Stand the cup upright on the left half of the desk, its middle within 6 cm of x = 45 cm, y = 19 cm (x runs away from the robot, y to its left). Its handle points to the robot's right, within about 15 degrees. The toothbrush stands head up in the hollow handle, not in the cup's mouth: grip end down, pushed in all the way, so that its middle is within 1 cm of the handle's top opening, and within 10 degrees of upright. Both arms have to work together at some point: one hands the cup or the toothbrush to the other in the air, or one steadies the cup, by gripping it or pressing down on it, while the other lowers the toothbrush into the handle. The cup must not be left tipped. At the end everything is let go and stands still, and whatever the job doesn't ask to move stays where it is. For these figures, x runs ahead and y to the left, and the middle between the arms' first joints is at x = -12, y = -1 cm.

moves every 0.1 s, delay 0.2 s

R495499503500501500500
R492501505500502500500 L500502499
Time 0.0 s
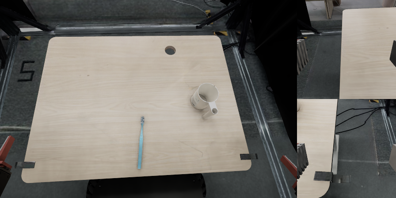C569 R607610255498564577600496506071e626589134 L404607268496537593600503503070e407594129

R490500506500503500500 L500502499
R490500506500503500500
R490500507500502501500
R495501503
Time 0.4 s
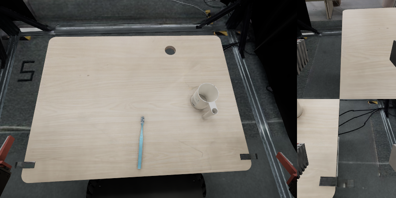C569 R603609257500563578600496503071e620592137 L404607268496537593600503503070e407594129

R495501503500502500495
R492501505500503500495
R490500506500503500500
R489500506
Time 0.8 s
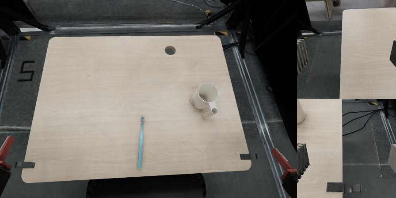C569 R599608260502562578600497500067e613596141 L404607268496537593600503503070e407594129

R489501506500502500500
R490501506500503500500e476503506
R490501506500503500500e476503507
R493501504
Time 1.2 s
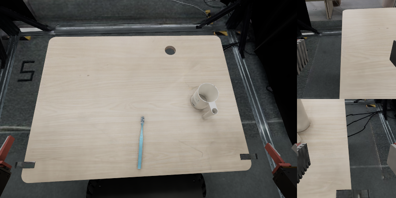C569 R594606262504561579600497497067e606598145 L404607268496537593600503503070e407594129

R493502504500502500495
R491503506500503500495
R489503506
R489503506500502500500
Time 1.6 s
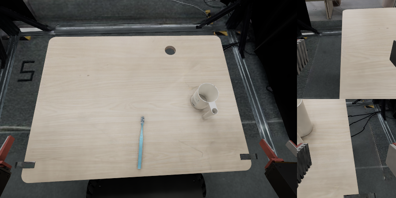C569 R590606265506560579600497494064e598599147 L404607268496537593600503503070e407594129

R490503506500503500500
R489503506500503500500
R489503506
R493503504500502500500
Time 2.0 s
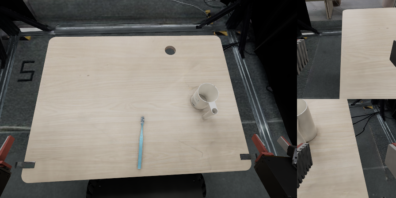C569 R585605268509559580600498490063e590599149 L404607268496537593600503503070e407594129

R493504504
R490506505500502500500
R489506506500503500500
R489506506
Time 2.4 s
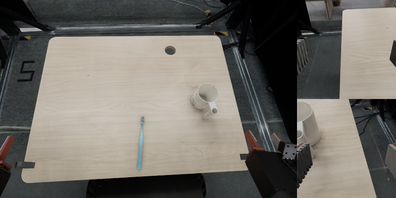C569 R581606270511559580599499487063e585599151 L404607268496537593600503503070e407594129

R489506506500502500500
R490506506500503500500
R489506506500503500500
R492505503
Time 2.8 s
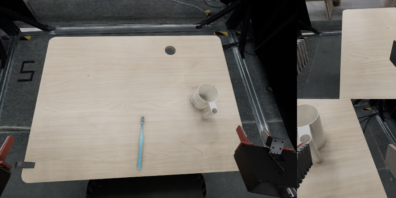C569 R576607273514558580599499484063e579598152 L404607268496537593600503503070e407594129

R493507503500501499493
R491508505500502499493
R490508505500502500500
R490508506500502500500
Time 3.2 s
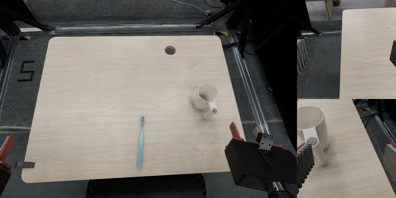C569 R571609276517557581598499480058e574596153 L404607268496537593600503503070e407594129

R490508506500502499500
R491508504500502500500
R492507504
R492507504500502499500
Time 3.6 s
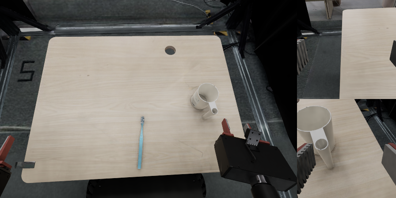C569 R567611278519556581597500478058e571595154 L404607268496537593600503503070e407594129

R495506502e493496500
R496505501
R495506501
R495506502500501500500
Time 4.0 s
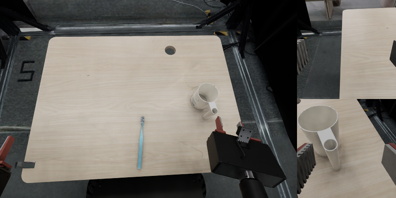C569 R564612280520555581597500476058e568594155 L404607268496537593600503503070e407594129

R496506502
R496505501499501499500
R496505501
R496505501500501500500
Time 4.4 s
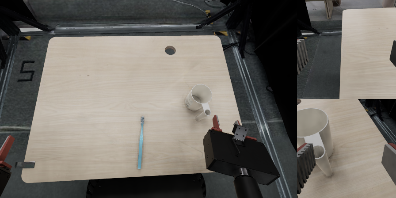C569 R562613282521555581597500474058e566594156 L404607268496537593600503503070e407594129

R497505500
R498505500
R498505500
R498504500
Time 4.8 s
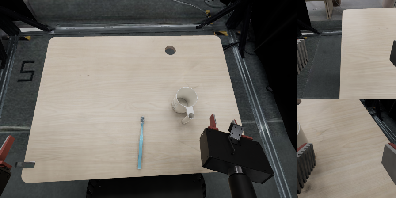C569 R561614282522555581596501473058e565593157 L404607268496537593600503503070e407594129

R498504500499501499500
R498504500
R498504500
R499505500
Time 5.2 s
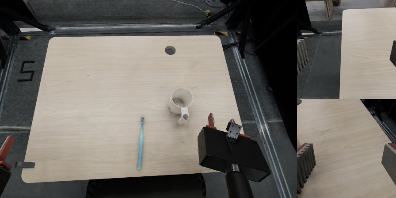C569 R560614283523555581596500473058e564593158 L404607268496537593600503503070e407594129

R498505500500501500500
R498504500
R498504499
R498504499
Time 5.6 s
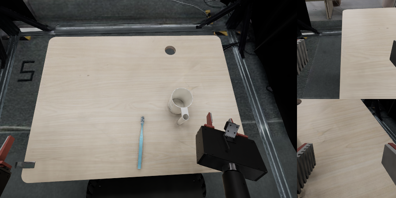C569 R559615283523555580596501472058e563593158 L404607268496537593600503503070e407594129

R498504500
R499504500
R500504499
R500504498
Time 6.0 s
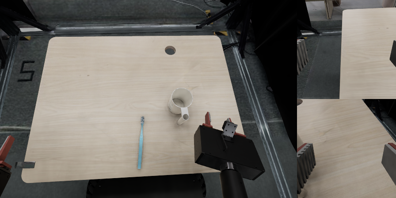C569 R558615284523554581596501472058e563593159 L404607268496537593600503503070e407594129

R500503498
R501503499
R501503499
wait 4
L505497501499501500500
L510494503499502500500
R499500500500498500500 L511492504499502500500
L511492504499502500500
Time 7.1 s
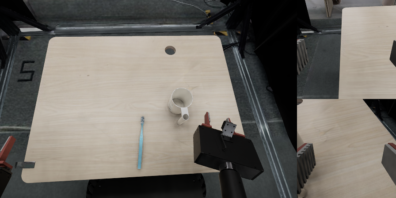C569 R558615284523555580596501472058e563593159 L405607268497539592600503502070e407595130

R500500500500499500500 L511492504499503500500
L509494503e491503509
R500500500500497500500 L509494503499502500500
R499500499500496500500 L511493503
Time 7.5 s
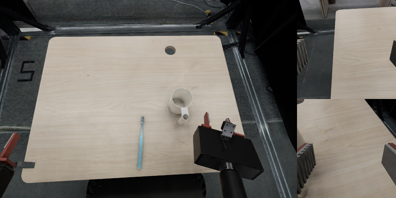C569 R557616284522555581596501473058e564593159 L409604270500540592600503499070e406597134

L511492504499502500500
R500500500500497500500 L511492504499503500500e493504514
R500500500500496500500 L511492504499503500500
R500500500500497500500 L511493504
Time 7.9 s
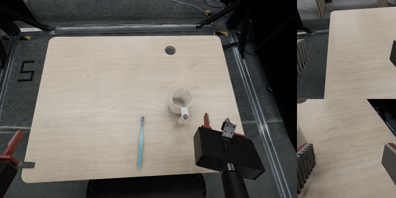C569 R557615284519555582597501477058e565594158 L415600272504542591600503495070e404599140

R499500500500497500500 L511492504499502500500
R499500500500497500500 L511492503499503500500e495504516
R499500499500497500495 L511492504
R500500499500497500495 L511493504499502500500
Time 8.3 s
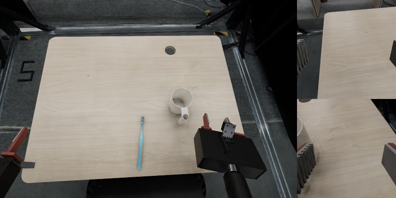C569 R556615284516555582598501480058e567595158 L419598273506543590600503492070e403601145

R500500500500497500500 L511492504499503500500e472499525
R499500500500496500500 L511492504499503500500e456495530
R499500500500496500500 L511492504499503502500
L510491504499502501500
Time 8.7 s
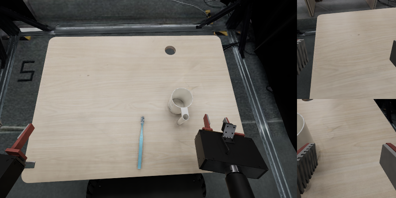C569 R556616283513555583599501484054e569595158 L424594275510545589599501488070e396601154

R499499499500497500500 L511492504499502500500e471491532
R499499499500496500500 L510492504499503501500
R500500500500497500500 L510491504
R499500500499497500500 L510492504499503501500e499498522
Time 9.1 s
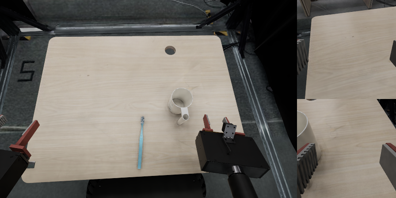C569 R556616283510555583599501488054e571596158 L428591276513546588599502485070e383599167

R499500500499497500500 L511492504499503500500
R499500500500497500500 L511491504500502500500e508501518
R499499499500496500500 L512492504499502500500e512503517
R500499499500496500500 L511492504499503500500
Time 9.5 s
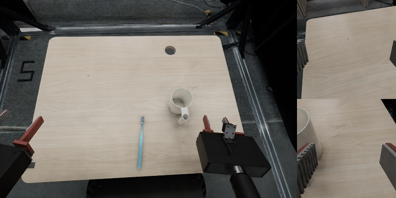C569 R556616283507556583600501491054e573597158 L433588278515548586598502481070e380597177

R500500500500497500500 L511492504499503500500
R499500500500497500500 L511492504
R498499499500496500500 L511491504499502500500
R499499499500496499500 L511492504499503500500
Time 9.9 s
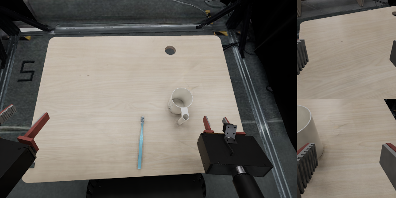C569 R556616283504556583600501494054e576598158 L438585280519549585598501478070e384597185

R499499500501497500500 L511492504499503500500
R499499500500497500500 L512492503e517501515
R499499499500496500500 L512492503499502501500e520502514
R499499499500496500500 L512492504499503500500
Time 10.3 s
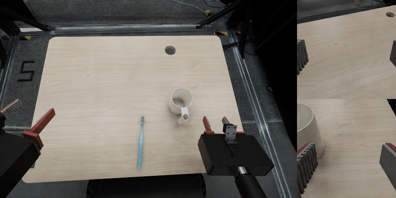C569 R556616283501556583600501498054e578599158 L442582282522551583597501474070e387596193

R499499499500497500500 L511492504499503500500
R499499500500497500500 L511493504
R499499500500496500500 L512494504499502500495e515499512
R499499500500496500500 L513496504499503500495
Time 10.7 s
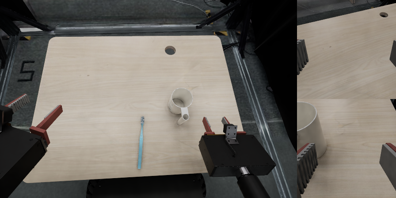C569 R555616283498556583600501502054e581600159 L447579283524553581596501471070e393595200

R499499499500497500500 L513497504499503500500
R499498499501497500500 L513497504498503500500
R499499499501496499500 L513497504498503500500
R499499499500496499500 L513497504499503501500e516498508
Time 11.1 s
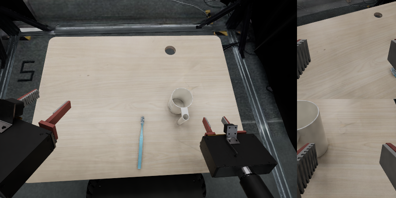C569 R555616283495556583600501505054e583601160 L453577285528554579594500467066e398594205

R498499499500496500500 L513497504e517499507
R498499500500497500500 L513497503499502500500
R499499500500497500495 L512500504499503500500
R499499499500496500495 L512503504499503500500
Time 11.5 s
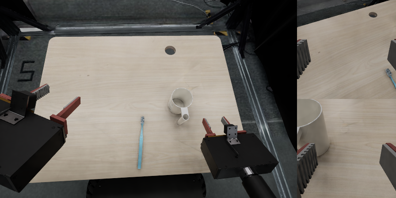C569 R555617282492556582600500509054e586601160 L458576287530556577593501463066e402593209

R499498499500496500500 L512504504498503500500
R499499499500497500500 L512504504e511500501
R499500499500497500500 L512505504499502501500e512501500
R499500499500496500500 L513505503499503501500
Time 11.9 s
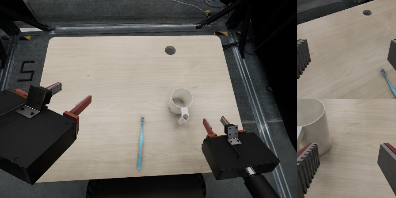C569 R555616282490556582599500512050e589602161 L464578289533558574591500459066e404592211

R499499500500496500500 L513504503499503500500
R499500500500497500500 L512504504499503500500
R499500499500497500500 L511505504
R500500499500496500500 L511506503499502501500
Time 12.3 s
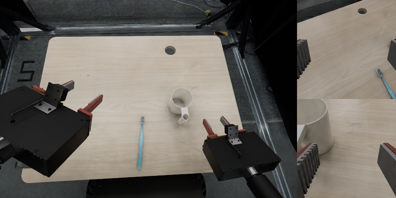C569 R555617282486556581599500516050e591603161 L470580291536560572589500455066e408591212

R500500500500496500500 L512506503498503501500
R499500500500497500500 L512506504499503500500
R499499499500497500500 L512506504499502500500
R499499499500496500500 L511506503499502501500
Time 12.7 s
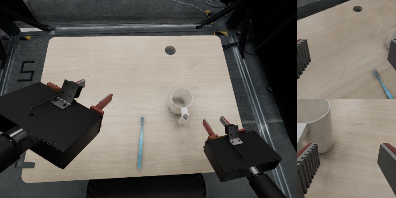C569 R555617282484556581598501519050e594603162 L474583292538561570588500452066e410591213

R499500499500496500500 L512506503499503500500
R500500499500497500500 L512506503499503500500e509500500
R500500499499497500500 L511506503499502501500e510500500
R499500499500496500500 L512506504499502501500
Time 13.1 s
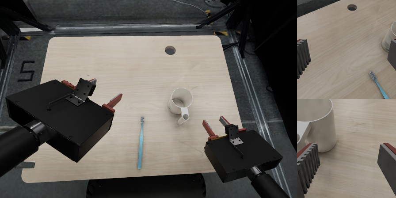C569 R554617282481556580597501523050e597603163 L479585294540563567586500449066e411590214

R499499500500496500500 L512506504499503500500
R499499499500497500500 L511506503499503500500
R499499499500497500500 L511506503499502501500
R499500499500496499500 L512506504499502501500
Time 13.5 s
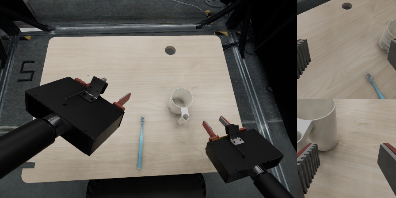C569 R554617282478557579597501526050e599604164 L484588296542564564584500446066e414590215

R499500499500496500500 L512506504499503500500
R500500499500497500500 L512506503499503500500
R499500499500496500500 L512506503499502501500
R499499499500496500500 L512505504499502501500
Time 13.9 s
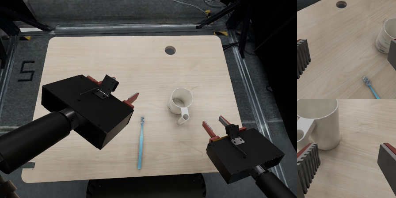C569 R554617281475557579596500530050e602604165 L489591298544565562582499443066e416589217

R499499499500497500500 L512505504499503500500
R499500499500497500500 L511506503499503500500
R500500499500496500500 L511506503499502501500
R499499499500496500500 L512506503499502501500
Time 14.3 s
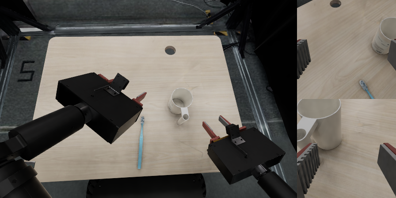C569 R554617281473557578594500533050e604604166 L494594299545567559580499440066e418587218

R499499499500497500500 L512506503499503501500
R499499499500496500500 L511506504
R499500499499496500495 L512505504499502500495
R500500499499497500495 L512506503498503501495
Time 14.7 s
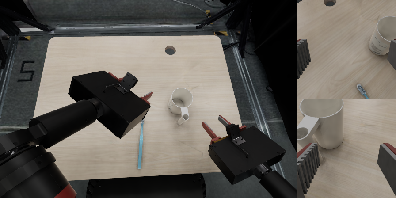C569 R554617281470557577593500536050e607604167 L498597301546568556578499437066e421586220

R500499498500497500500 L512506504499503501500
R499499498500496500500 L512505504499502500500
R499499499500496500500 L511505503499502500500
R500499499500497500500 L512506503499503501500
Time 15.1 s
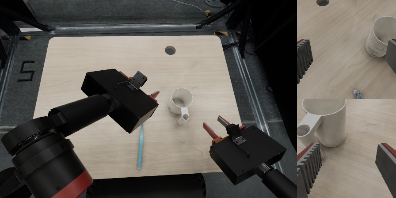C569 R554617281467558575592501540047e609604168 L504600303548570553575499434062e423584222

R499500498500496499500 L512506504499503501500
R499499499500496499500 L511505504
R500499499500497500500 L511506503499502501500
R499499498500497500500 L512506503499503501500
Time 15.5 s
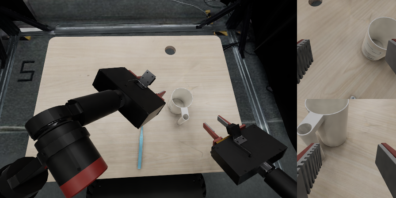C569 R554617281465558574590500543047e611604170 L508603305549571550573498431062e426581224

R499499498500496500500 L512506504499503501500
R499499499500496500500 L512506504
R500499499500497500500 L512505503499502500500
R500499499500496500500 L512505503499503501500
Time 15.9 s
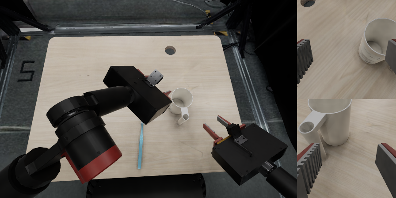C569 R553617281462558572589500546047e614604171 L513606307550573547570498429062e429579226

R499500499500496500500 L512505504499503501500
R499499498500497500500 L511505503
R500499498 L506503502
L506503502500502500500
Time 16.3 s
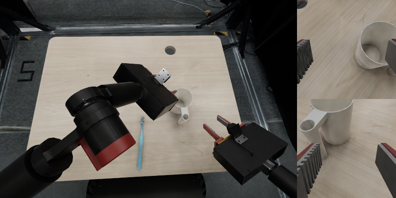C569 R554617281460558571587500549047e616603172 L518608308551574544567498426062e433576228

R499499499500498500500 L508504502500503501500
R499499499 L508504502
L508503502499501500500
R500499499500498500500 L507503502499502500500
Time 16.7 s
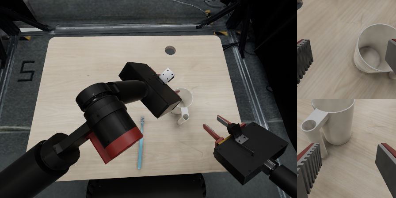C569 R553617281459558570586500550047e617603172 L521610309551575543566498425062e435574229

L506502502
L505502502500501501500
L505502502
L505502501
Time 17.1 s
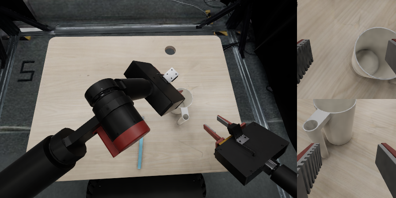C569 R553617281458558570586500552047e618603173 L524612310552575541564498423062e437572230

L505502501499501500500
R500500500500499500500 L504501501
L503501501
L503501501500501500500
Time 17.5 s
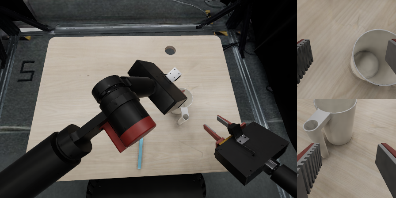C569 R553617281458558570585500552047e618603173 L526613311552576540563498423062e439570231

L503501501
L502501501
L502501501
L503501501500501501500
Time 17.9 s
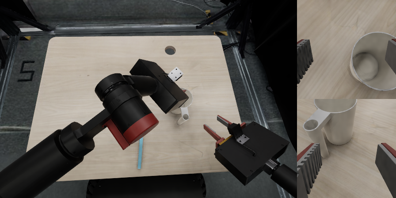C569 R553617281457558569585500552047e618603173 L527613311552576539562497422062e440568231

R500500500500499500500 L503500501
L502500501
L502501500
L503501500
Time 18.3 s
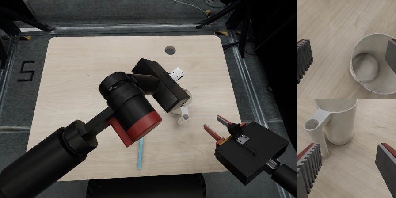C569 R553617280457558569585500553047e618603173 L528614312552577539562498421062e441567232

L503501501499501500500
L502501501
L502500501
hold
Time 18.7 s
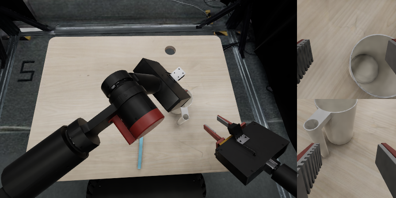C569 R553617280457558569585500553047e619603173 L529615312552577538561497421062e442566232

hold
hold
hold
L501506499500500500476
L502512499500500500476
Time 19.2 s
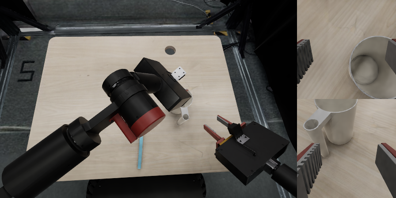C569 R553617280457558569585500553047e619603173 L529615312552577537561497421062e443565232

L502514499500500500485
L501508500500500500495
L501508500500500500490
L501512500500500500491
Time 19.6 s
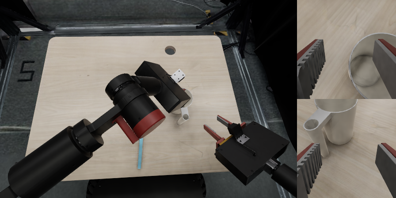C569 R553617280457558569585500553047e619603173 L530618312552577538561497421040e443566232

L501513500
L501508499
L500508499
L500511500
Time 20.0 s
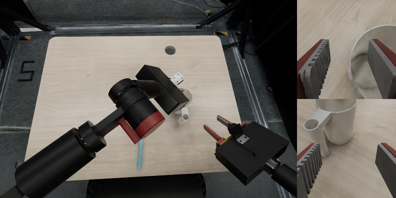C569 R553617280457558569585500553047e619603173 L530623312552577537561497421032e444567231

L500512500
L500508500
L500507500500500500495
L500508500500500500495
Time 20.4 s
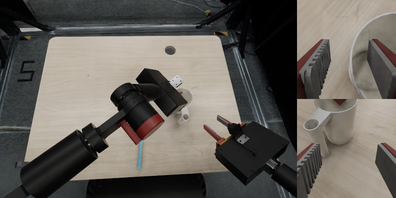C569 R553617280457558569585500553047e619603173 L530627312552577538561497421031e445567230

L500505500500500500471
L501501500500500500473
L501500500500500500483
L500500500500500500492
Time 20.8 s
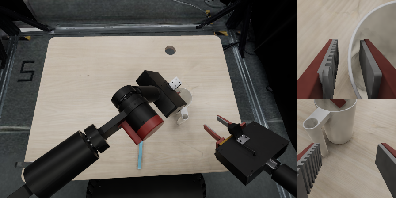C569 R553617280457558569585500553047e619603173 L530630312552577538561497421013e445567230

L500500500501500500492
L500500500501501500492
L500494500e496498504
L500487500
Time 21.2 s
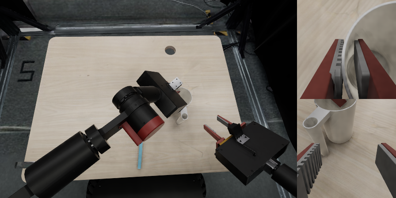C569 R553617280457558569585500553047e619603173 L531630312552577538561498421008e445567230

L499481500
L500475500
L500485500
L499497500
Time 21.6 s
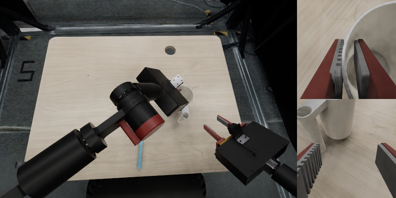C569 R553617280457558569585500553047e619603173 L531623312552577537561497420008e444567231

hold
hold
hold
hold
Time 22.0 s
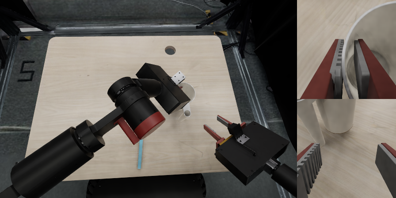C569 R553617280457558569585500553047e618603173 L530620312552576538560498420008e442567231

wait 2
R498501499 L495500499500496500492
R496501500499500499500 L488500499500493500492
R496501500498501499500 L486501499500493500492
R496501500498502500500 L485502499500493500492
R495502499498501499500 L485501499500492500492
R495501499498501499500 L486501499500492500492
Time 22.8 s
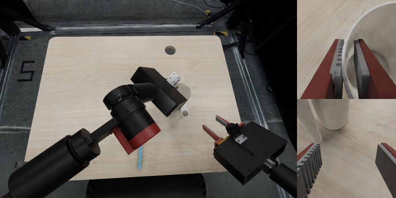C569 R553618280458560568585500552047e617603174 L526620312549576542568497427008e440571229

R496501500498502500500 L486502499500493501492
R495501500498501499500 L486501499500493501492
R495502500498501499500 L486501499500493500492
R496501500498502500500 L486501499500493500492
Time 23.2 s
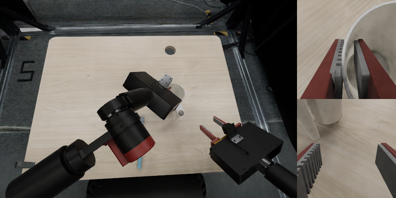C569 R551619280460563567586500551047e613604176 L520620311543576548576498435008e437576226

R495501499498502499500 L485501499500492500492e501511488
R495501499498501499500 L485500499500492500492e502511488
R495501500498501500500 L485502498499492500492
R496502500498501499500 L487501498500493500492
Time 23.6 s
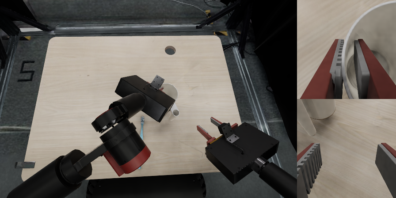C569 R549619280463565566587501549047e609604177 L513621310537576553583498444008e436580223

R495502500498501499500 L486501499500493500492
R495501500498502500500 L486501499500492500492
R495501499498502500500 L486501498500492500492
R495501499498501499500 L486500498500493500492
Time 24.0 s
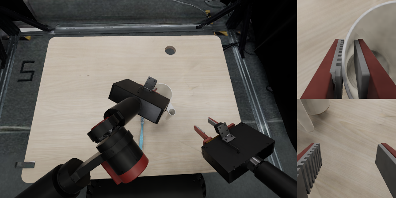C569 R547620280465568565588501547047e606604179 L508620310532576557589497454008e436583219

R496501500498501499500 L486500499500493500492
R496501500498502499500 L486500499500493500492
R495502500498502499500 L486501499500492500492
R495502500498501500500 L486501499500492500492
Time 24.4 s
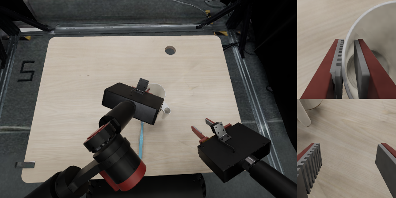C569 R545621279467570563589501545047e602604180 L502620309525576560593497464008e436586216

R495501499498501500500 L486500499500493501492
R496501499498501499500 L486500499500493500492
R495501500498501499500 L486500499500493500492
R495501500498502500500 L486501499500492500492
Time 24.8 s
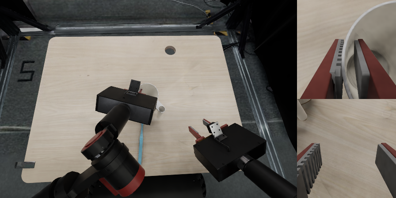C569 R543621279469573561590502543047e598604182 L495620308517576563597497477008e436588214

R495501500498502500500 L486500499500492500492e505504492
R495502500498501499500 L486500498500493500492
R495501500498501499500 L487500498500493500492
R495501499498502500500 L486500499500492500492
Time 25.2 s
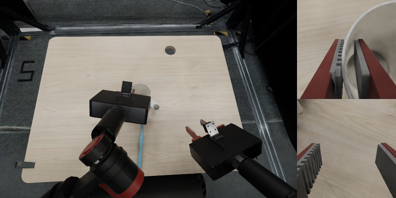C569 R541622279471575560591502541047e595604183 L489621307510576564599498487008e436589211

R496501499498502500500 L486500499500492500492
R496502500497501499500 L486500499500493500492
R495502500 L486500499500493500492
R495501499498501500500 L486500499500492500492
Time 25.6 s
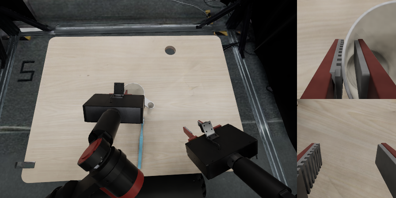C569 R539623278473577558592503539047e592603185 L483621306503576565600498498008e437590209

R495501499498502500500 L486500499500492500492
R495501500498502500500 L486500499500493500492
R495501500498501499500 L486500498500493500492
R495501500498501499500 L486500498500492500492
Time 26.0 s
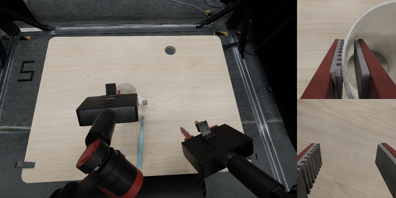C569 R537624278475579556593503537047e589603187 L477621306495576565599498510008e438591208

R496501500498502500500 L486500499500492500492
R496502499498502500500 L486500499500493500492
R495502499498501500500 L486500499500493500492
R495501500498501500500 L486500499500492500492
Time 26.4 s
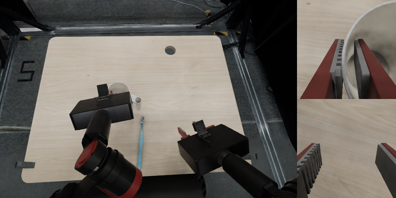C569 R535624278477581554594504534047e585602188 L471620305488576564598497521008e438591207

R495501500497501499500 L487500499500492500492
R495501500497501499500 L487500498500493500492
R495501500498502500500 L486500498500493500492
R495501499 L486500499500492500492
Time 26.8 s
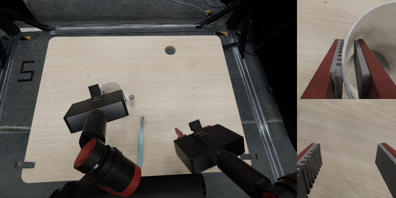C569 R533625278479583551594504533047e582601190 L465620304481576562595497532008e439591207

R496501499498501500500 L486500499500492500492
R496502500497502500500 L486500498500493500492
R495501500 L486502499500494500492
R496501499498501499500 L487504499500494500492
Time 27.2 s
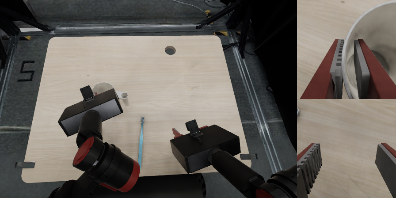C569 R531626277480585549595505531047e580600191 L459621303474576559590497543008e440591206

R496501500 L486504499500494500492e503500497
R496501500498501500500 L486503499500494500492
R496501499 L487504498500494500492
R496501500499501500500 L488504498500495500492
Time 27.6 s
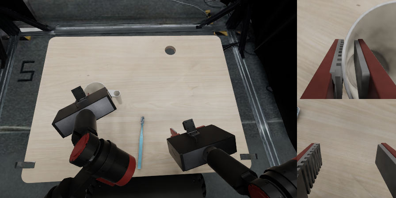C569 R529627277482587546596505529047e577599193 L452622302468576557585497552008e440591206

R495501500498502500500 L490507499
R494501500497502500500 L491510499
R494502500497502500500 L491511499
R495502499497502499500 L492511499
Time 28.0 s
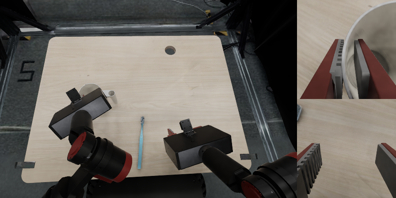C569 R527627276483588544596505527047e575598194 L448624302466576555583497556008e439592205

R492502499496502499500 L496509500
R489503499495503500500 L499507500
R488503499495503500500 L500505500
R488503499495503500500 L500503500
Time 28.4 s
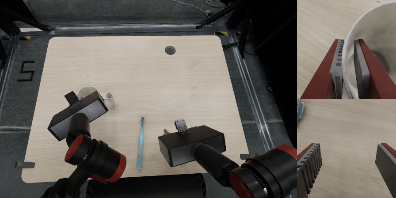C569 R524628276485591540597506523047e571595196 L446628301466576555583497556008e437594203

R488503499494503500495 L500502500500499500518
R488503499494503500495 L500501500500499500518
R488503499495504500500 L500500500500500500512
R488503499495504500500
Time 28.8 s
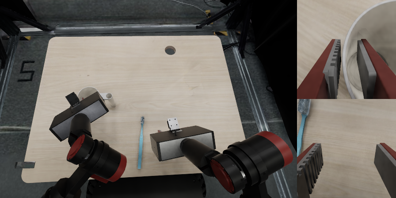C569 R519630275488594531598507517043e565591200 L446630301465576555582497557025e436594203

R488503499495503500500 L499499503500508500500
R488503499495503500500 L499499506500516500500
R488503499494503500500 L499500506500518500500
R488503499494503501500 L499501505500519500500
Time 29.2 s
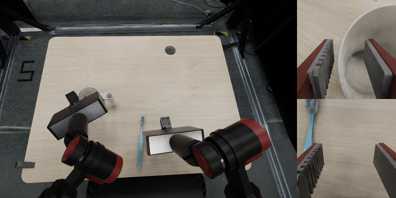C569 R514632274489596525599508512043e561587203 L446629302470576558587497550025e434595202

R488503499495503501500 L499500506500519500500
R488504499495503500500 L499500506500518500500
R488503499494503500500e498489515 L501500506500518500500
R489503499495503501500e500490516 L501500506500517500500
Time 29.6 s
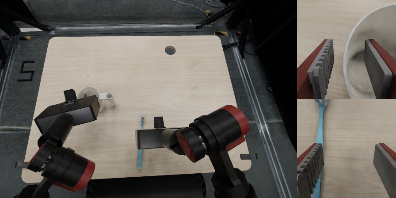C569 R509634273490598517599509506043e557582207 L446629305487576563597497523025e422598200

R494501500497502501500 L499501503500510500500
R494501500497502500500 L500500502500509500500
R492503499496502500500 L502500504500513500500e485498502
R492502500497501501500 L501500504500511500500
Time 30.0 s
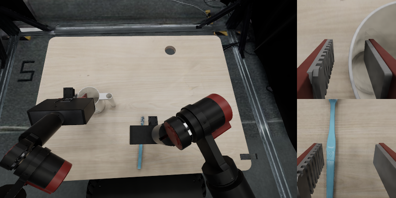C569 R506635273491599510600509502043e556578212 L446630306501576564600498501025e412598201

R493502500498502501500 L501500503500510500500
R494503500497502501500 L501500503500510500500
R494503500497501501500 L501500502500509500500
R495502500498501500500 L501500502500508500500
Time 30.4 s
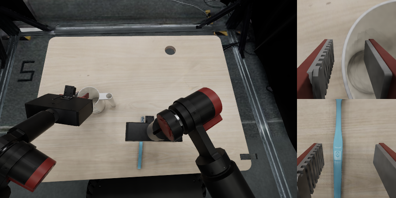C569 R503637272490599506599510498043e554575215 L447630308512577563599498484025e406597202

R497501499 L500500502500504500500
R498502500499501500500 L500500501500501500474
R498504500e504499506 L501500500500500500474
R498504500e505500505 L500500500500500500484
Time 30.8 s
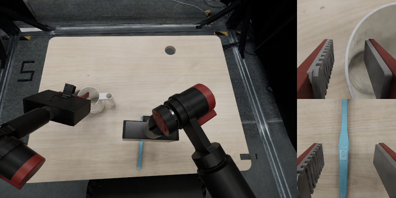C569 R501638272490599503599510497043e554573217 L447630309518576562597498475021e402595203

R500504501 L500500500500501500493
R499503500499501501500 L500500500500500500493
R499503500 L500500500500500500493
R499503500
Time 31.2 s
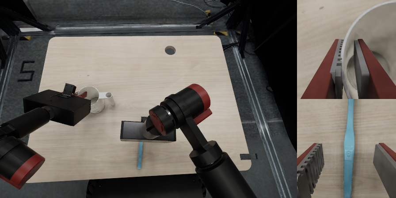C569 R499639271489599502599511496043e554573218 L447630309518576562597498475008e401595204

R499502500
R499502500
R499503500
hold
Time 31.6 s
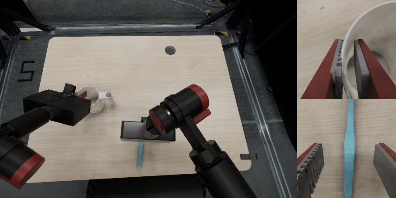C569 R499640271489599502599511496043e555573218 L447630309518576562597498475008e401595204

R500501500
R500502500
R500503500
R500503500
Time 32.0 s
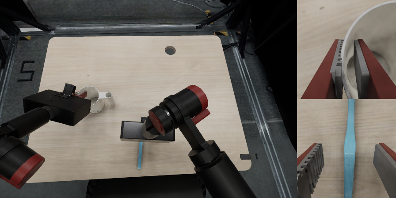C569 R499641272489599502599511496043e555573219 L447630309518576562597498475008e401595204

R500503500e502498504
R500502500e502498504
hold
hold
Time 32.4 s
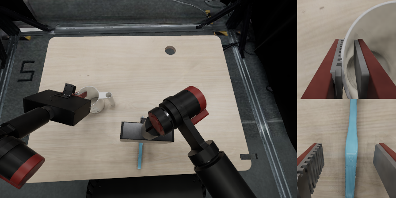C569 R499642271489599501599512496043e555573219 L447630309518576562597498475008e401595204

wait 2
R500501501499501500494
R500502501499501500494
R500502501
R501503501500501500494
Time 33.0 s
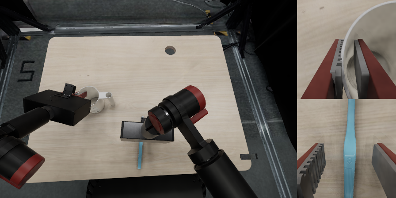C569 R499643272489599501599511495039e555572219 L447630309518576562597498475008e401595204

R501503501500502500494
R500502501
R500502500500501500494
R501503500500501500495
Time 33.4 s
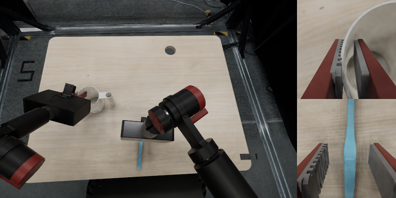C569 R499643272489599501599511494034e555572220 L447630309518576562597498475008e401595204

R501503501
R500503501
R500503500
R500503500
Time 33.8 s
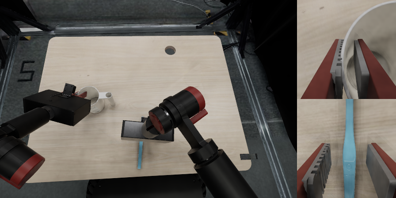C569 R499644272489599502599511493030e556573219 L447630309518576562597498475008e401595204

R500502500
R500502500
R500503499
R500503500
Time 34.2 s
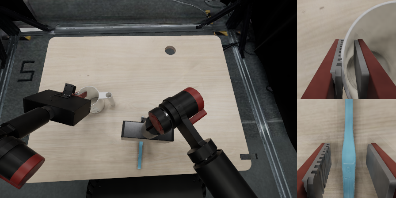C569 R499645272489599502599511493030e556573220 L447630309518576562597498475008e401595204

R500503500
R500502500
R500500500
hold
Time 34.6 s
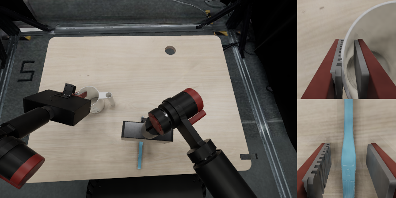C569 R499646272489599502599511493030e556573220 L447630309518576562597498475008e401595204

hold
hold
R500500500500500500470
R500500500500500500470
R500500500500500500480
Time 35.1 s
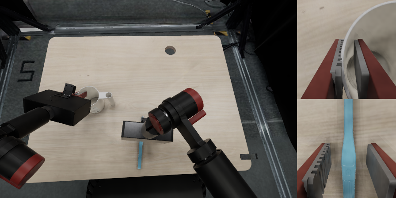C569 R499646272489599502599511492025e556573220 L447630309518576562597498475008e401595204

R500500500500500500490
R500500500500500500490
R500500500500500500490
R500496500
R500492500
R500486500
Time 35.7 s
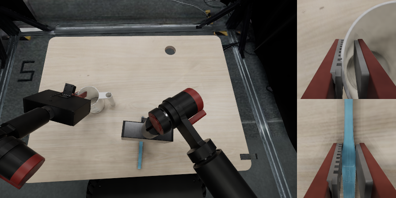C569 R499646272489599502599511492011e556573220 L447630309518576562597498475008e401595204

R500481500
R499489500
R499497500
hold
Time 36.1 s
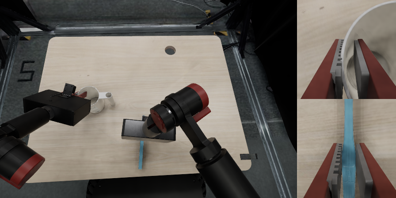C569 R500641272489599502599511492011e556572220 L447630309518576562597498475008e401595204

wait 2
R498496503503496499490
R497493505507493499490
R495489507510490499490
R493487509512487499490
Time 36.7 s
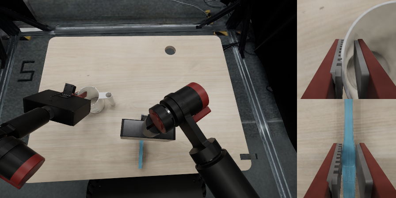C569 R499639274489599505599511496011e555573219 L447630309518576562597498475008e401595204

R493487509512487500490
R494487508512487500490
R493487508512487500490
R493487509512487501490
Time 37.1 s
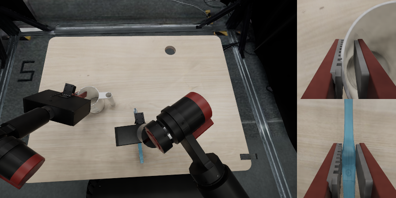C569 R495633277487597520598510517011e556577215 L447630309518576562597498475008e401595204

R493486509512486503490
R493486508512487503490e516514497
R493487509512487503490e517513498
R494487509512487504490
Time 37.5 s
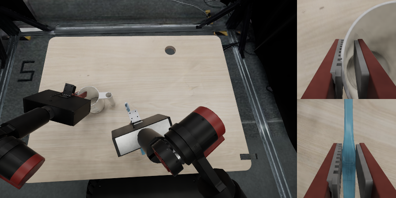C569 R492626281478591534592508539011e559582212 L447630309518576562597498475008e401595204

R493486509512488506490
R493485509512488506490
R493485510512489506490
R492485510512489507490
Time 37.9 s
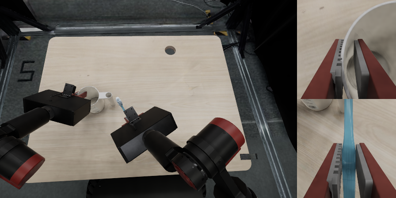C569 R488619285461580546580505559011e568588210 L447630309518576562597498475008e401595204

R492484510512489508490
R492483510511489509490
R492483510511490510490
R492483511511491511490
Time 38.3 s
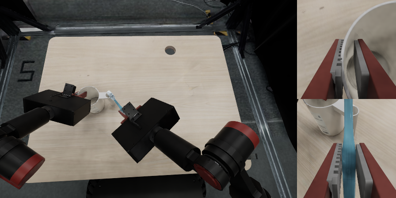C569 R484612289445567551570503571011e575592210 L447630309518576562597498475008e401595204

R491482512512492512490
R491481511511493512490
R492480511511493512490
R491480512511493513490
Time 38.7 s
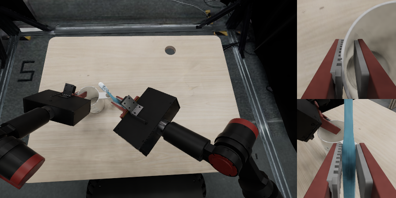C569 R480604293428546552559501581011e583594210 L447630309518576562597498475008e401595204

R491481512510494514490
R491481511510494514490
R491481510509493513490
R495489507504496508490
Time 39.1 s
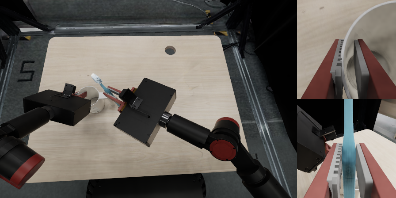C569 R475595297415521549550498587011e589594214 L447630309518576562597498475008e401595204

R495487508504496510490
R494489507505495509490
R495492504502496508490
R496497503502496506490
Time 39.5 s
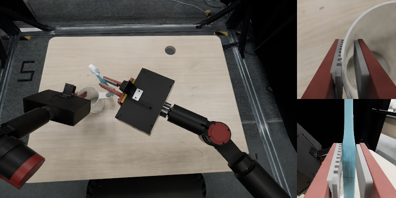C569 R474590302410505544544494590011e588592216 L447630309518576562597498475008e401595204

R497498502502497504490
R499502501
R499503501
R499503501
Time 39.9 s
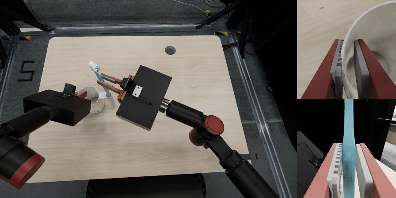C569 R472589303408498540540496592011e582591215 L447630309518576562597498475008e401595204

R499502501
R500501500
R500502500
R500503500
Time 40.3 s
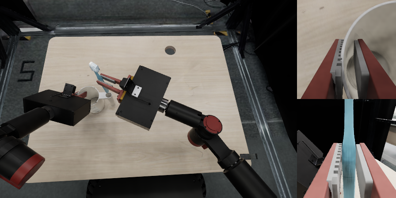C569 R472590303408497540540496592011e581591215 L447630309518576562597498475008e401595204

R500502500
R500502500
R500503500
R500503500
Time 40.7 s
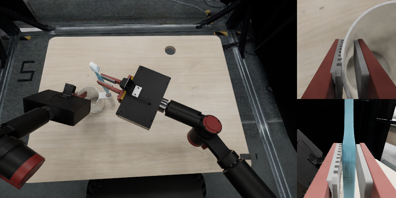C569 R472591304408497540540496592011e580591215 L447630309518576562597498475008e401595204

R500503500
R500502500
R500502499
R499502499
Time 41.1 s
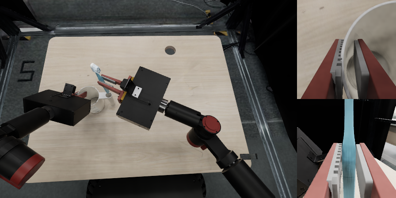C569 R472592304408497540540496592011e580591215 L447630309518576562597498475008e401595204

R500502500
hold
hold
hold
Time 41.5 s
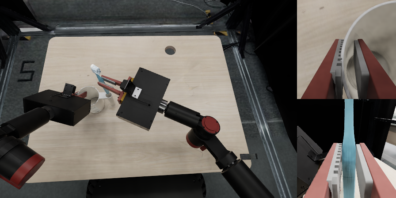C569 R472593303408497540540496592011e580591215 L447630309518576562597498475008e401595204

hold
R500501499
R500503498
R500504499
R500505500
R499507501
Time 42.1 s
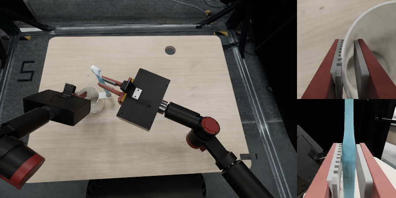C569 R472594303408497540540495592011e579591215 L447630309518576562597498475008e401595204

R499509501
R499510501
R499510501
R500511500500503500490
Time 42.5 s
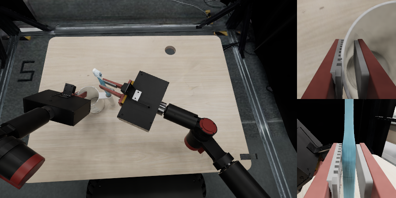C569 R472598303408497540540496592011e578591214 L447630309518576562597498475008e401595204

R500513499500506500490
R500515498500506500490
R500513499499505500490
R499512500499505500490
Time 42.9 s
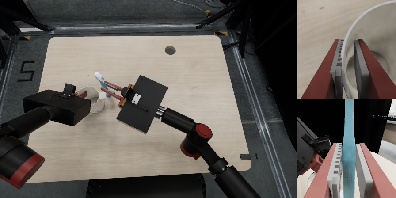C569 R472602303410497544545495589011e575591211 L447630309518576562597497475008e401595204

R499511500500505500490
R499511499500504500490
R499510499500504500490
R500508500500504500490
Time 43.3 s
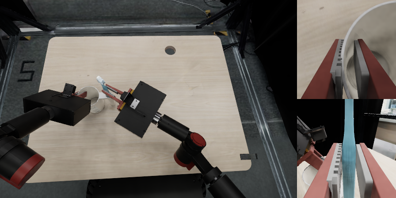C569 R471607304414497551551495586011e571592207 L447630309518576562597498475008e401595204

R500508500500503500490
R499507500500503500490
R499505499
R500505499500502500490
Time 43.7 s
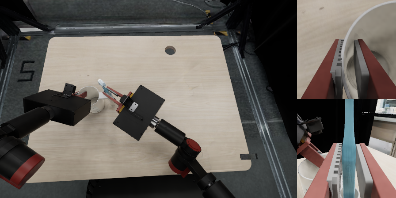C569 R471611304417497556556496583011e568591204 L447629309518576562597497475008e401595204

R500505500
R499505500
R500504500500501500490
R500503500
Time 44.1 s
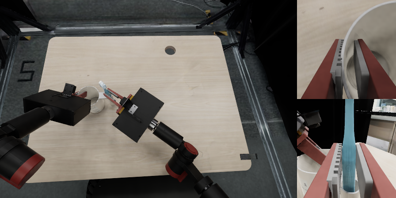C569 R471614303418497558558496581011e566590203 L447630309518576562597497475008e401595204

R500504500500502500490
R500503500
R499503500
R500503500
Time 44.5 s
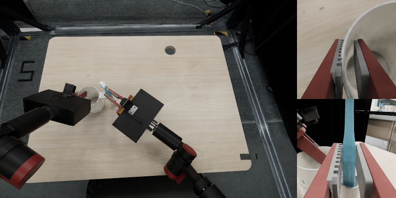C569 R471614304420497559559496580011e565590203 L447629309518576562597497475008e401595204

R500502500500501500490
R500502500
R500503499500501499490
R500503500
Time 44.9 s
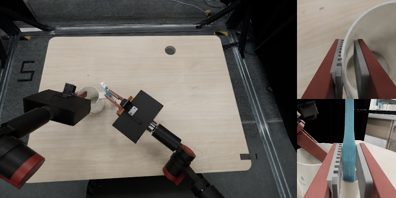C569 R471616304420497560560496580011e564589203 L447629309518576562597497475008e401595204

R500503500501501500490
R500502500
R500503500500501500490
R500502500
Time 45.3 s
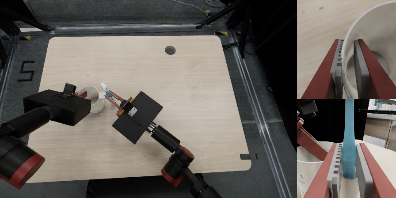C569 R471617304421497561561496579011e563589203 L447630309518576562597497475008e401595204

hold
hold
hold
hold
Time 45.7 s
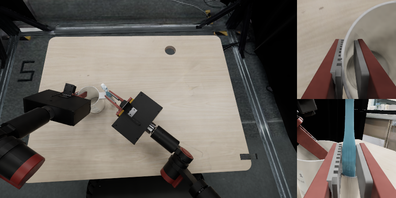C569 R471618304422497562562496578011e563589203 L447630309518576562597497475008e401595204

R500502500
R500503500500501499490
hold
R500501500
R499502500
R500502500500501500490
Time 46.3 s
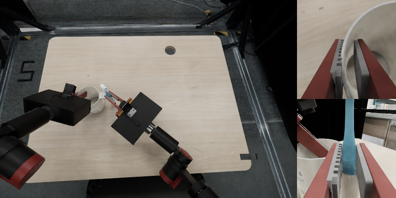C569 R471618304422498563563496578011e562588203 L447630309518576562597497475008e401595204

R500502500
R500501501
R500501500499501500490
R500502500
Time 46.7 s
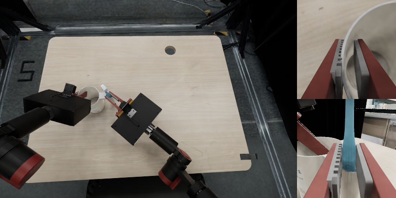C569 R471619304423498563563496577011e562588203 L447629309519576562597498474008e401595204

R500503500
hold
R499501500
R500503500
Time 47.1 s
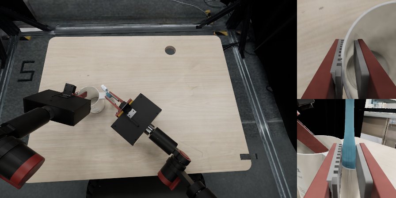C569 R471620304423498564564496577011e561588203 L447630309518576562597497475008e401595204

R500502500
R500502500500500499490
R500503500
R500500500
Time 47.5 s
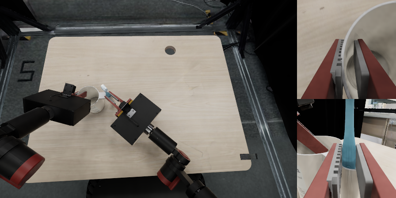C569 R471620304423498564564496577011e561587204 L447629309518576562597497475008e401595204

hold
hold
hold
R500501500500500500520 L500500500500500500519
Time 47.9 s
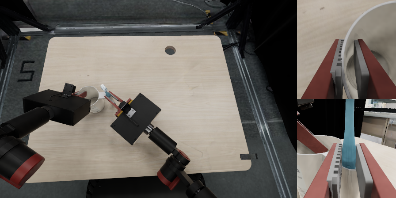C569 R471620304423498564564496577011e561587204 L447629309518576562597498475008e401595204

R500501500500500500520 L500500500500500500519
R504497497500500500518 L500498498500500500514
R508494493500500500506 L499496497
R509494491 L499496497
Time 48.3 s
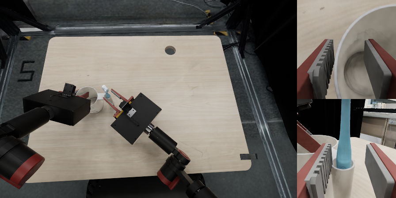C569 R472620304424498564564496576030e561588203 L447629309518576562597498475026e401595204

R507493494 L499497497
R507495494 L498496496
R508493493 L498494495
R508493492 L498493495
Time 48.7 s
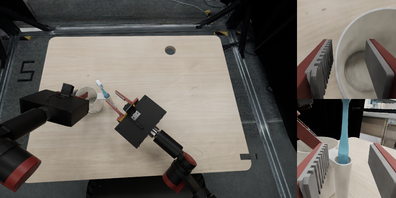C569 R475617301424498564564496576034e565592196 L446627308518576562597498475027e401595203

R508493492 L498494495
R509493492 L498494495
R509493492 L498494495
R506496494 L499495496
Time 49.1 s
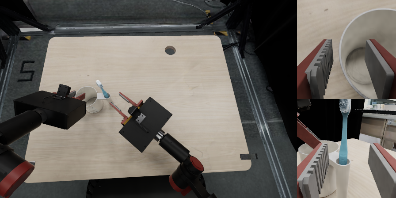C569 R479614298424498564564496576034e569596191 L445624306518576562597498475027e400595203

R512490489500500500506 L496488490500500500507
R520482482500500501506 L494479483500500500507
R519484484 L495482486500500500505
R515489489 L497488491
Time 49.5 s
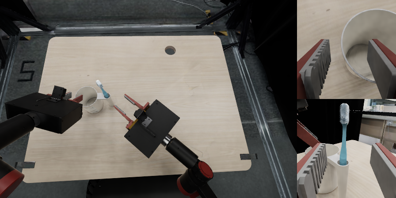C569 R484609294424498565565497576038e575599186 L444620302518576562597498475032e399596202

R506495494 L498494495
hold
hold
hold
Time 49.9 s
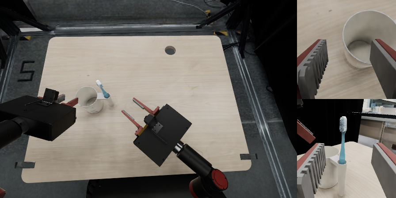C569 R489606290424498565565496576039e582602181 L443615298518576563597498475036e398596201

hold
hold
hold
hold
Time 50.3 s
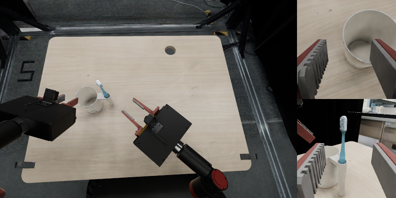C569 R489606290424498565565496576039e582602181 L443615298518576562597498475036e398596201

hold
hold
hold
hold
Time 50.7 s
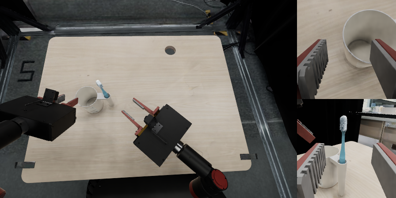C569 R489606290424498565565496576039e582602181 L443615298518576562597498475036e398596201

hold
hold
hold
hold
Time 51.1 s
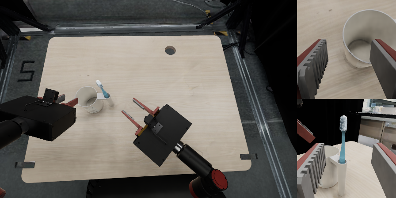C569 R489606290424498565565496576039e582602181 L443615298518576562597498475036e398596201

done
